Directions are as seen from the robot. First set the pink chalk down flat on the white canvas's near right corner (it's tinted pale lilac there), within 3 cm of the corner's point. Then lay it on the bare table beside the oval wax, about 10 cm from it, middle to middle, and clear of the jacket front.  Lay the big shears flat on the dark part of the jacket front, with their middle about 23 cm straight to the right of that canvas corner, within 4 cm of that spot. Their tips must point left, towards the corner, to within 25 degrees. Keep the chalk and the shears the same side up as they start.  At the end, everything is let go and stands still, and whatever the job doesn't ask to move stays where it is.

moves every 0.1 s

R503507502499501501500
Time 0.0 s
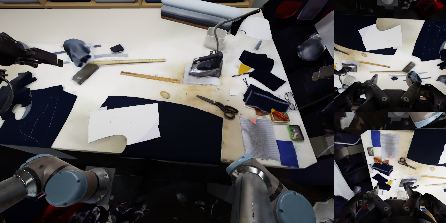C563 R618587320503587548400498509088 L396584340506587549400503507088

R510526509496503503500
R519555518491506506500
R524590527486510509500
R525625532481514511500
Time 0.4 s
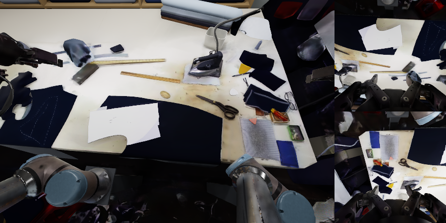C563 R622598324501590543401495514088 L396584340506587549400503507088

R518607525484512509500
R511628522481514508500
R500644514478515507500
R497618509482512505500
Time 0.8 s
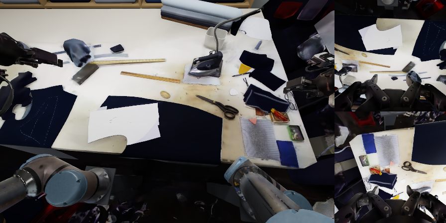C563 R626629330498596528404491526088 L396584340506587549400503507088

R488631501480513504500
R479633491479514502500
R481605489483511501500
R477604482483511499500
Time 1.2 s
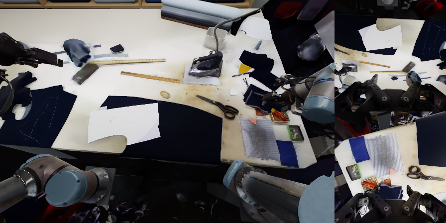C563 R622659329498599512408493538088 L396584340506587549400503507088

R476590478485509498500
R479574479488508498500
R484551484491505499500
R490531490495503499500
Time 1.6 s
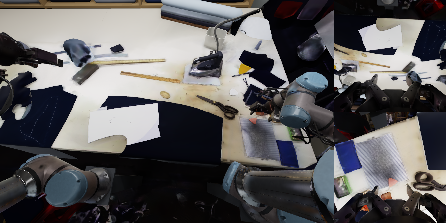C563 R618677325500600502410499544088 L396584340506587549400503507088

R495517494497502500500
R497508497
R499504499
R499502499
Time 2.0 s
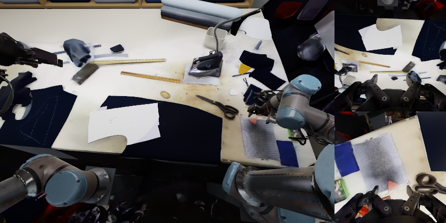C563 R617680324500600500411500545088 L396584340506587549400503507088

hold
hold
hold
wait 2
R500505502500498500474
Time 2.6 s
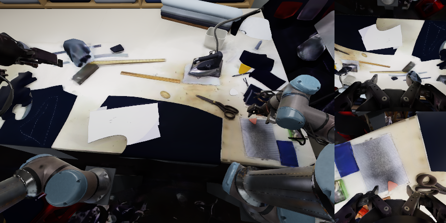C563 R616680324500600500411500545088 L396584340506587549400503507088

R500511504500497500474
R500514505500497500474
R500519504
R500520503500498500485
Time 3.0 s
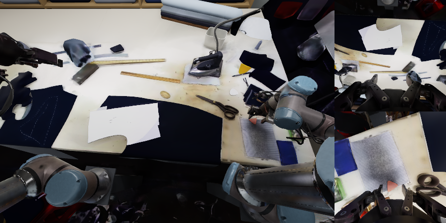C563 R616683325500600500410500543062 L396584340506587549400503507088

R500519501
R500516501
R500513500
R500510500
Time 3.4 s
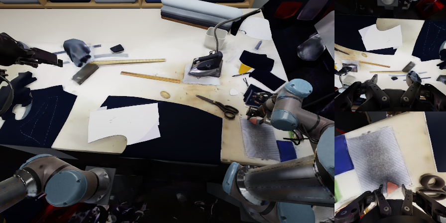C563 R616687325500600500410500543061 L396584340506587549400503507088

R500508500
R500505500500500500460
R500503500500500500460
R500502500500500500460
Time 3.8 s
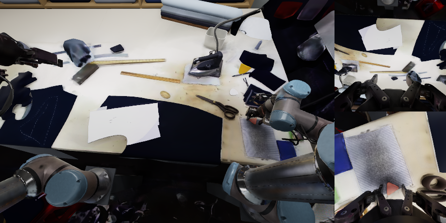C563 R616688325500600500410500543056 L396584340506587549400503507088

hold
R500500500500500500460
R500500500500500500461
R500500500500500500461
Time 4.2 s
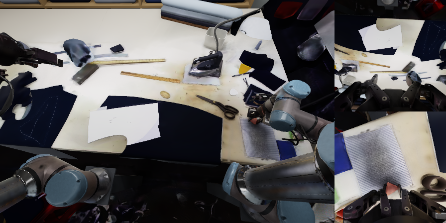C563 R617689325500600500410500543039 L396584340506587549400503507088

R500500500500500500461
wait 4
R500494500
R500488500
R500482500
R500477501
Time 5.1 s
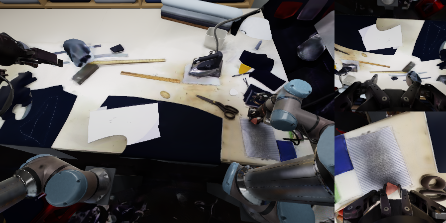C563 R616687325499600500410500543038 L396584340506587549400503507088

R500475501
R500474501
R500476501
R501482501
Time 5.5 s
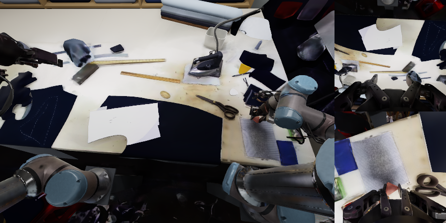C563 R616681325499600500410500543038 L396584340506587549400503507088

R501488501
R501493501
R501496501
R501497501
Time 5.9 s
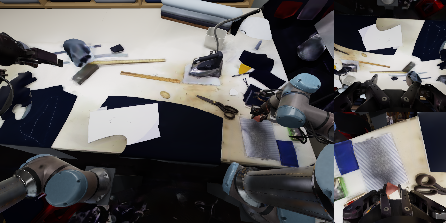C563 R616679325500600500410500543038 L396584340506587549400503507088

R501498501
hold
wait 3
R497500502
R487500508500497500490
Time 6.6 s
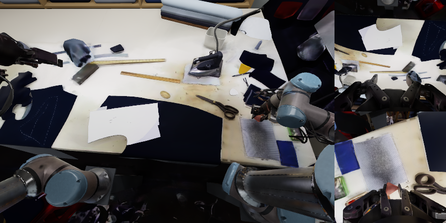C563 R616678325500600500410500543038 L396584340506587549400503507088

R472500517500494500490
R451500527500490500490
R429500536500486500490
R405500541500482500490
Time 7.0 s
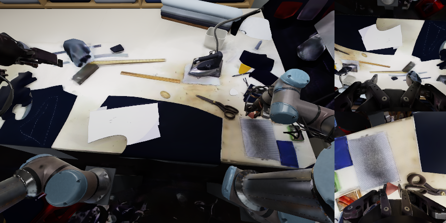C563 R606678331500600500407500536038 L396584340506587549400503507088

R382501542500479500490
R402501531500483500490
R386502526500481500490
R369503518499479500490
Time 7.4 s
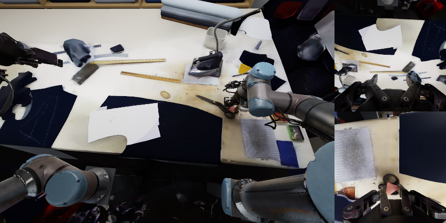C563 R584678339500600501403500523038 L396584340506587549400503507088

R392503512499483500490
R372505503499480500490
R356507491500478500490
R382506489500482500490
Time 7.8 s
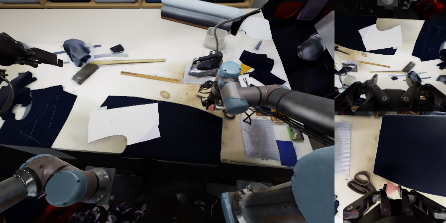C563 R551679342500600500400500504038 L396584340506587549400503507088

R366507476500480500490
R401506479500486500490
R386507466500483500490
R375509452499482500490
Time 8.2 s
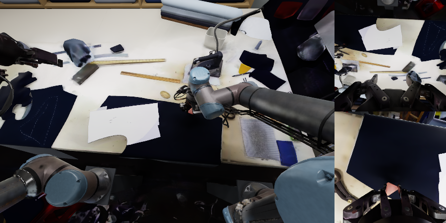C563 R523680337500600501401500490038 L396584340506587549400503507088

R398508458499485500490
R392509447499484500490
R395509440500484500490
R398509435500484500490
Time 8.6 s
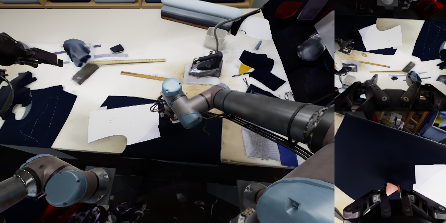C563 R497682325500600500403500477038 L396584340506587549400503507088

R410509437500486500490
R431508448500489500490
R455506464500493500490
R474504477499496500490
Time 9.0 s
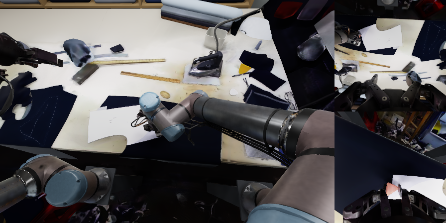C563 R479683313500600500406500467038 L396584340506587549400503507088

R487503487
R494502493
R497502496
R499502497
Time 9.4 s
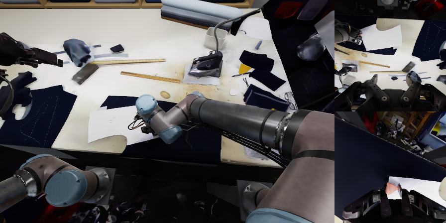C563 R477684311500600500406500466038 L396584340506587549400503507088

R499501498
hold
hold
hold
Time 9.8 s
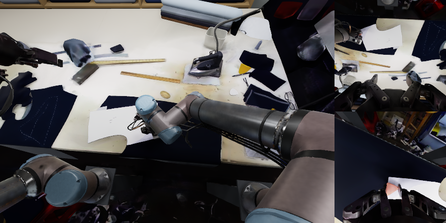C563 R476684310500600499406500466038 L396584340506587549400503507088

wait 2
R501501498
R502503496
R502504494
R503504492
R503504492
R502503492
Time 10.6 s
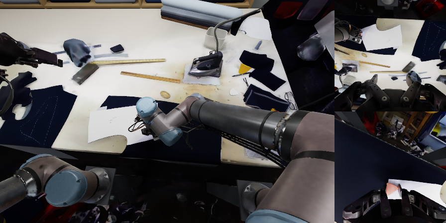C563 R477685308500600499406500466038 L396584340506587549400503507088

R502502493
R502502494
R502502494
R502501495
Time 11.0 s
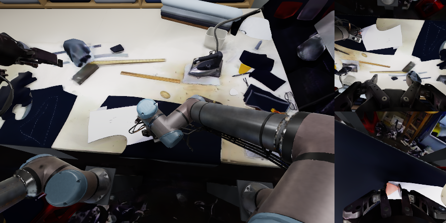C563 R477686307500600499406500466038 L396584340506587549400503507088

R501501495
R501501496
R501501496
R501501496
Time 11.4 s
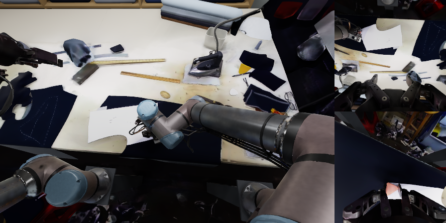C563 R478687306500600499406500466038 L396584340506587549400503507088

R501501496
R501501497
R501501498
R500502499
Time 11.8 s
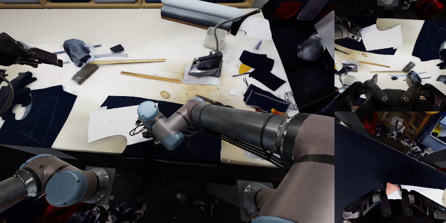C563 R478687305500600499406500466038 L396584340506587549400503507088

R500503500
R500503500
R500504500
R501504499500500500521
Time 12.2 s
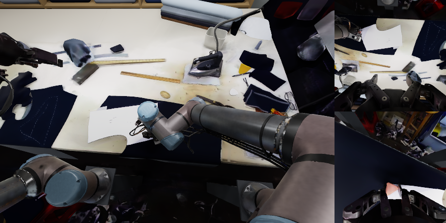C563 R478688305500600500406499466038 L396584340506587549400503507088

R500503499500500500521
R501502499500500500521
R500501500500500500521
R500501500500500499520
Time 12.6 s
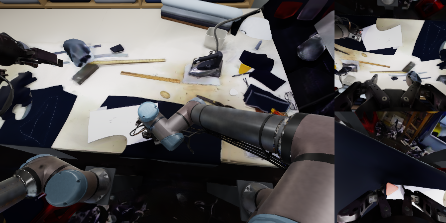C563 R478688305500600500406499466057 L396584340506587549400503507088

R500501500500500499505
hold
hold
hold
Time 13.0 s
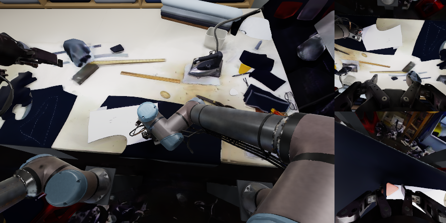C563 R478688305500600500406500466059 L396584340506587549400503507088

hold
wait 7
R500500500500500501460
R500501500500500501460
R500501500500500501460
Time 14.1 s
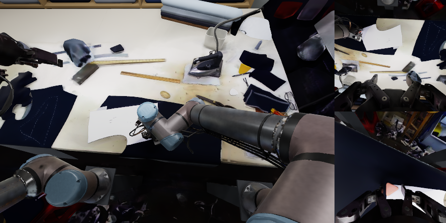C563 R478688305500600500406500466054 L396584340506587549400503507088

hold
R501494500501500500460
R501488499500500500461
R501482499500500499461
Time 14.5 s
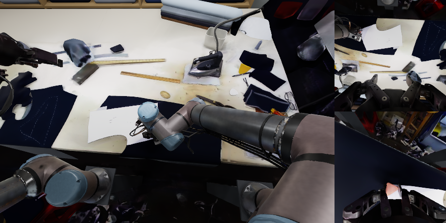C563 R478688305500600500406500466038 L396584340506587549400503507088

R500478500500500499461
R500481500
R499486500
R499492500
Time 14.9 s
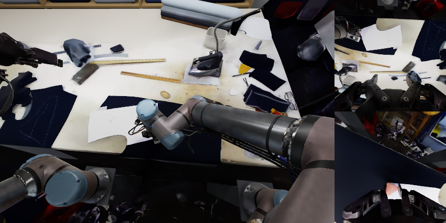C563 R478683305500600500406500466038 L396584340506587549400503507088

R499495500
R499497500
R500498500
hold
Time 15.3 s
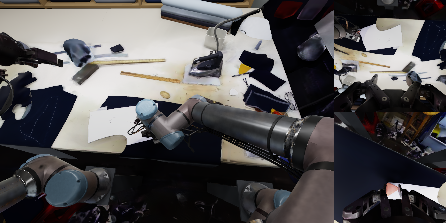C563 R478683305500600500406500466038 L396584340506587549400503507088

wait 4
R501500509500499500490
R506500531500497500490
R515500564500494500490
R529501600500490500490
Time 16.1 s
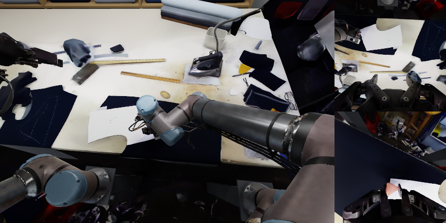C563 R479682312500600500407500464038 L396584340506587549400503507088

R546502630500487500490
R542502609500489500490
R556503621500488500490
R569504625500488500490
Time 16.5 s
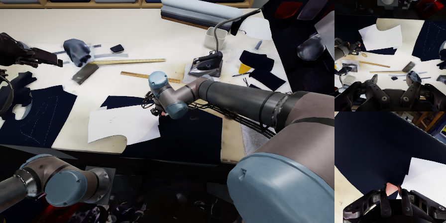C563 R489682340500600500411500455038 L396584340506587549400503507088

R558504599500491500490
R567504600499490500490
R566504589499491500490
R558504574499492500490
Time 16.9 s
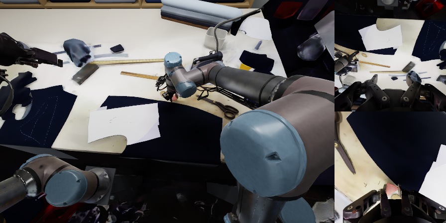C563 R504682365500600500415500448038 L396584340506587549400503507088

R543504552500494500490
R528504531500496500490
R516503516
R508503508
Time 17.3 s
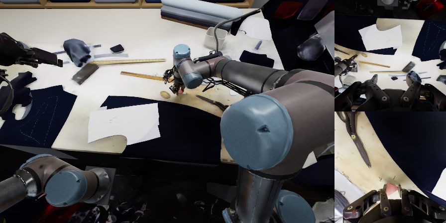C563 R512683374500600500417500444038 L396584340506587549400503507088

R504502504
R502502502
R502502501
hold
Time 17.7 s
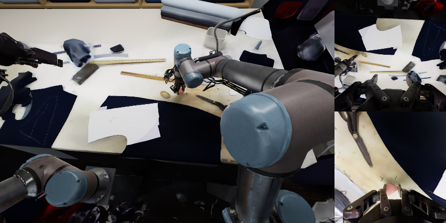C563 R513683375500600500417500444038 L396584340506587549400503507088

hold
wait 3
R499505499
R499510499
R499513499
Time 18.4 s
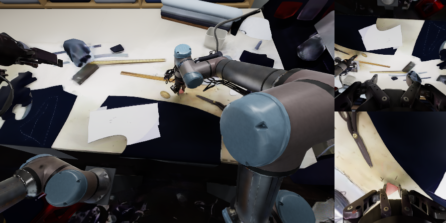C563 R513684375500600500417500444038 L396584340506587549400503507088

R499515499
R499513499
R499512499
R499509499
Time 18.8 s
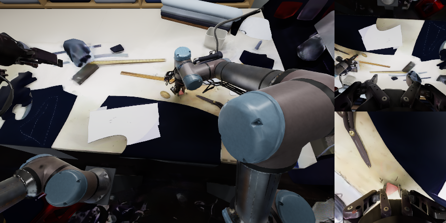C563 R513687375500600500417500444038 L396584340506587549400503507088

R499507500
R499505500500500500518
R499503500500500500518
R499502500500500500518
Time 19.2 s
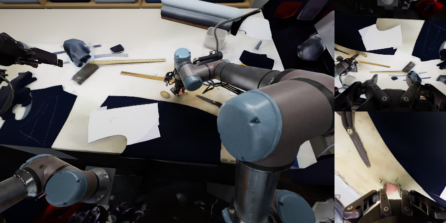C563 R513689375500600500417500444039 L396584340506587549400503507088

R499501500500500500518
R499501500500500500517
R500500500
hold
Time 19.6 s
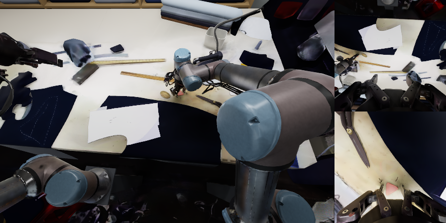C563 R513689375500600500417500444056 L396584340506587549400503507088

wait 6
R500493500
R500488500
R500482500500500500512
R500477500500500500512
R500475500500500500512
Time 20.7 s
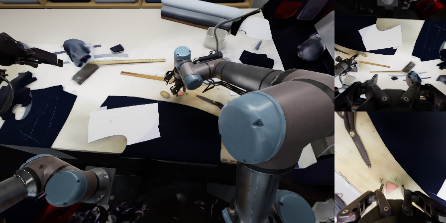C563 R513686375500600500417500444060 L396584340506587549400503507088

R500475500500500500512
R500480501
R500486501
R500492501
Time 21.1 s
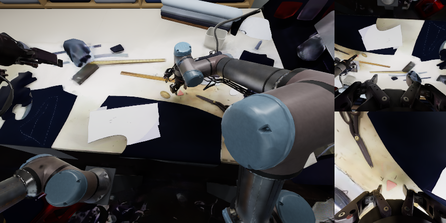C563 R513681375500600500417500444068 L396584340506587549400503507088

R500495501
R500497500
hold
hold
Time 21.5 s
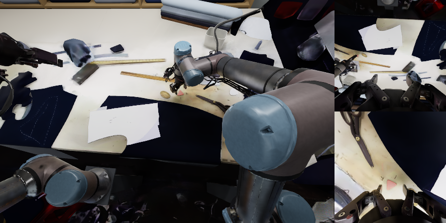C563 R513680375500600500417500444068 L396584340506587549400503507088

hold
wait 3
R508501499
R530499497500497500500
R562497491500494500500
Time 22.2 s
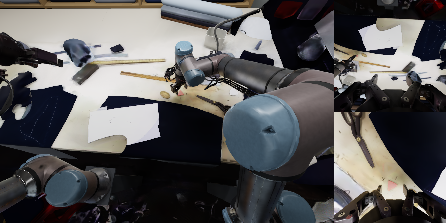C563 R515680375500600500418500443068 L396584340506587549400503507088

R595495482500491500500
R622495469500488500500
R602496472500490500500
R609498460500488500500
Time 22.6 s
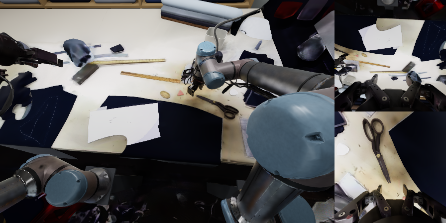C563 R540678370500600500423500437068 L396584340506587549400503507088

R609500450500488500500
R608503441500487500500
R598504439500488500500
R575505447500490500500
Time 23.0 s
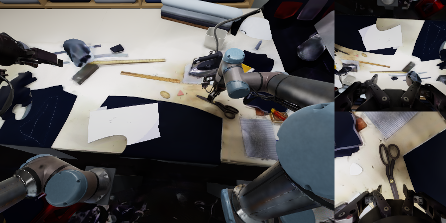C563 R565679358500600500429500429068 L396584340506587549400503507088

R549504462500493500500
R528503477500496500500
R514501488
R507501494
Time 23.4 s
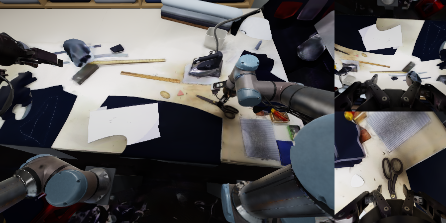C563 R574679351500600500433500426068 L396584340506587549400503507088

R503500497
R501500499
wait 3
R499506501
R498512502500502500500
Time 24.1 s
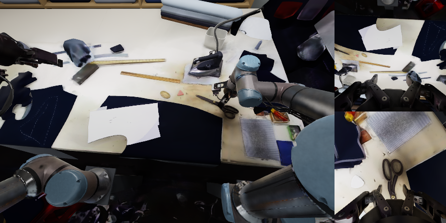C563 R575679350500600500433500426068 L396584340506587549400503507088

R498514502
R498519501
R499520500
R499521500
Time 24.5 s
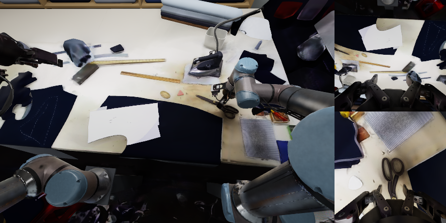C563 R575683351500600500432500427068 L396584340506587549400503507088

R499518500
R499515500
R499512500
R499510499
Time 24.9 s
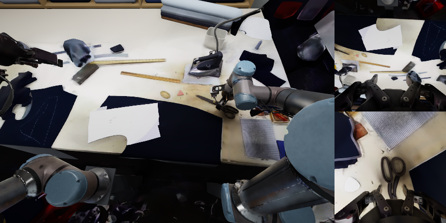C563 R575687351500600500431500427068 L396584340506587549400503507088

R499508499
R499506499500500500460
R499504500500500500460
R499503500500500500460
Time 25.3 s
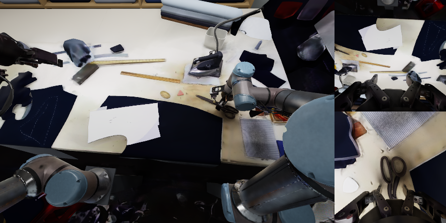C563 R575688351500600500431500427063 L396584340506587549400503507088

R499502500
R499502500499500500460
R499501499499500500460
R499501499499500500463
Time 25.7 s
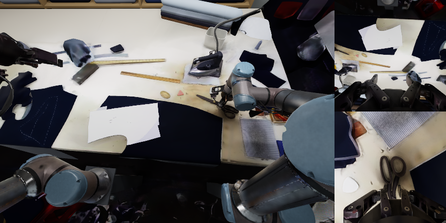C563 R575688351500600500431500427037 L396584340506587549400503507088

R500501499499500500463
R500501499500500500463
hold
hold
hold
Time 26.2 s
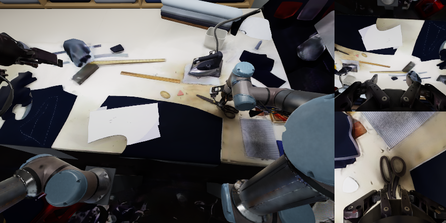C563 R575688351500600500431500427037 L396584340506587549400503507088

hold
R500495499
R500489499
R500483499
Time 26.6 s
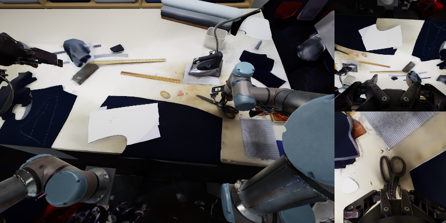C563 R575688350500600500431500427037 L396584340506587549400503507088

R500477500
R500474502
R500474501
R500480501
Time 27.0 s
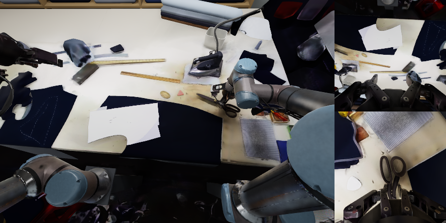C563 R575683350500600500431500427037 L396584340506587549400503507088

R500485501
R500491501
R500494501
R500496501
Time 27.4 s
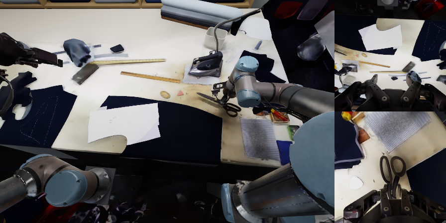C563 R575681350500600500431500427037 L396584340506587549400503507088

R500497502
R500497502
R500498501
hold
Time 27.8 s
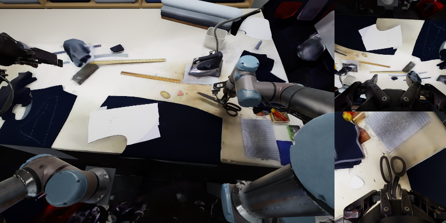C563 R575680350500600500431500427037 L396584340506587549400503507088

hold
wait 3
R488500487500495500490
R460500453500483500490
R429501407500468500490
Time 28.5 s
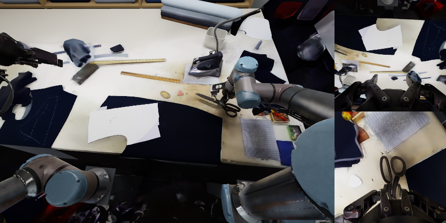C563 R571680347500600500435500424037 L396584340506587549400503507088

R435501413500471500490
R425505381500462500490
R447505407500471500490
R448509392500467500490
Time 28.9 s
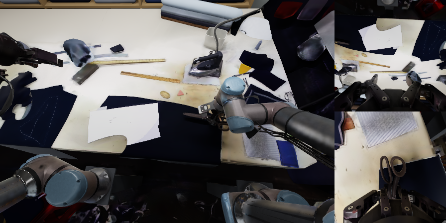C563 R554680322500600500458500409037 L396584340506587549400503507088

R460510404500470500490
R472508427499477500490
R483506451500485500490
R492504473500492500490
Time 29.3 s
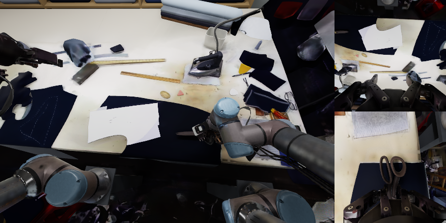C563 R546682304500600500478500403037 L396584340506587549400503507088

R496502487500496500490
R498501494
R499501497
hold
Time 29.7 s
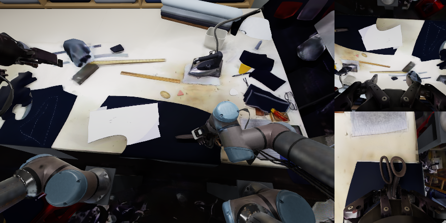C563 R546682301500600500480500402037 L396584340506587549400503507088

hold
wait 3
R501504501
R501508501
R500508501
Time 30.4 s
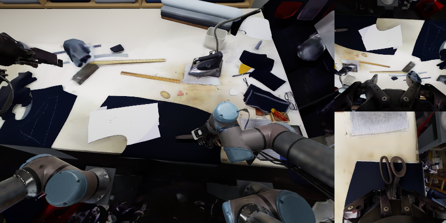C563 R546683301500600500480500402037 L396584340506587549400503507088

R500510500
R500511500
R500511500
R500510500
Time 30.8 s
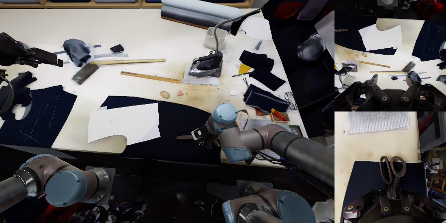C563 R546685301500600500480500402037 L396584340506587549400503507088

R500509500
R500507499
R500505499500500500527
R500503499500500500527
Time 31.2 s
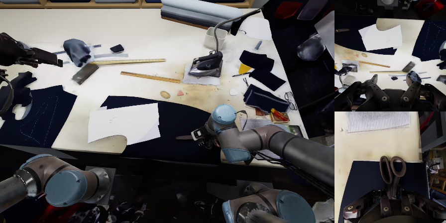C563 R546687301500600500480500402037 L396584340506587549400503507088

R500502499500500500527
R500501500500500500527
R500501500500500500525
R500501499499500500510
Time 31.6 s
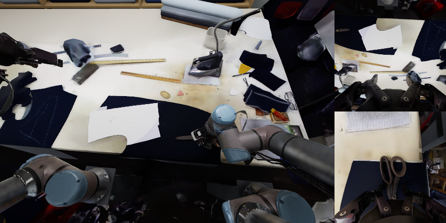C563 R546687301500600500480500402064 L396584340506587549400503507088

R500500499
R500500499
hold
hold
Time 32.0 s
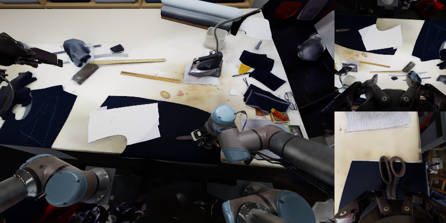C563 R546688301500600499480499402064 L396584340506587549400503507088

hold
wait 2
R501494501
R501488501
R501482501
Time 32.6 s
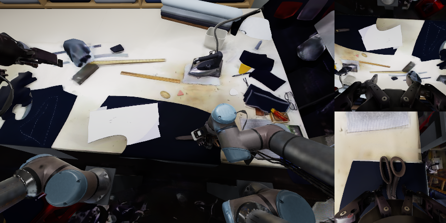C563 R546686301500600499480499402064 L396584340506587549400503507088

R500478500
R500478500
R500484500
R500489500
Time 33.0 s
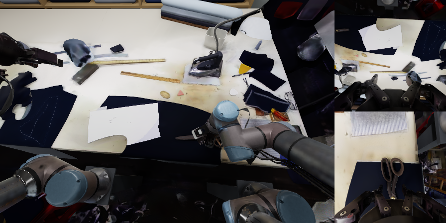C563 R546682301500600499480499402064 L396584340506587549400503507088

R500494500
R500497500
hold
hold
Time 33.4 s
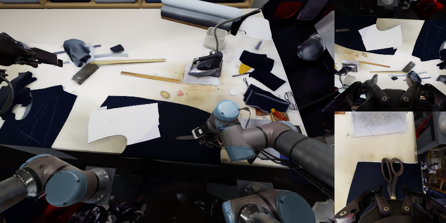C563 R546681301500600499480499402064 L396584340506587549400503507088

hold
R500493501
R499477505
R498453507
R498429507
R499411502
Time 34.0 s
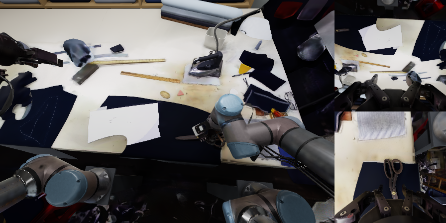C563 R545674303500600499480499402064 L396584340506587549400503507088

R501407496
R501420492
R502443492
R501466494
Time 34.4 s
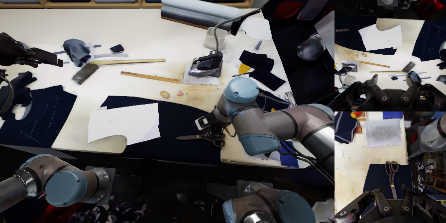C563 R546652302500600500480499402064 L396584340506587549400503507088

R501482496
R500492498
R500496499
hold
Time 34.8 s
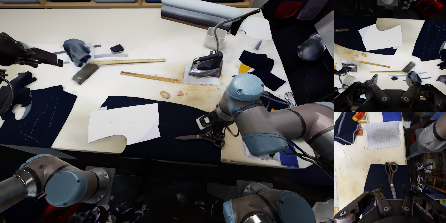C563 R546649301500600499480499402064 L396584340506587549400503507088

hold
hold
hold
hold
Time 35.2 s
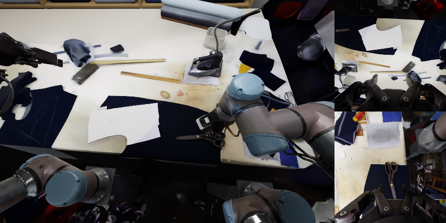C563 R546648301500600499480499402064 L396584340506587549400503507088

hold
hold
hold
hold
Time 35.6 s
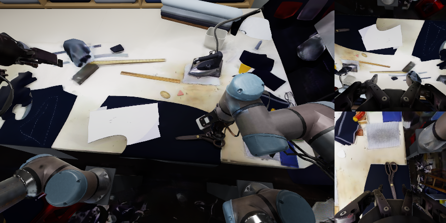C563 R546648301500600500480500402064 L396584340506587549400503507088

hold
hold
hold
hold
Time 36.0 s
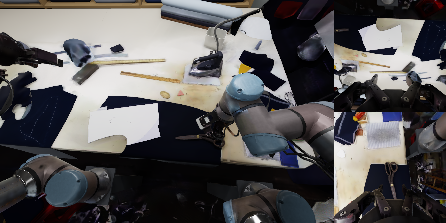C563 R546648301500600500480500402064 L396584340506587549400503507088

done
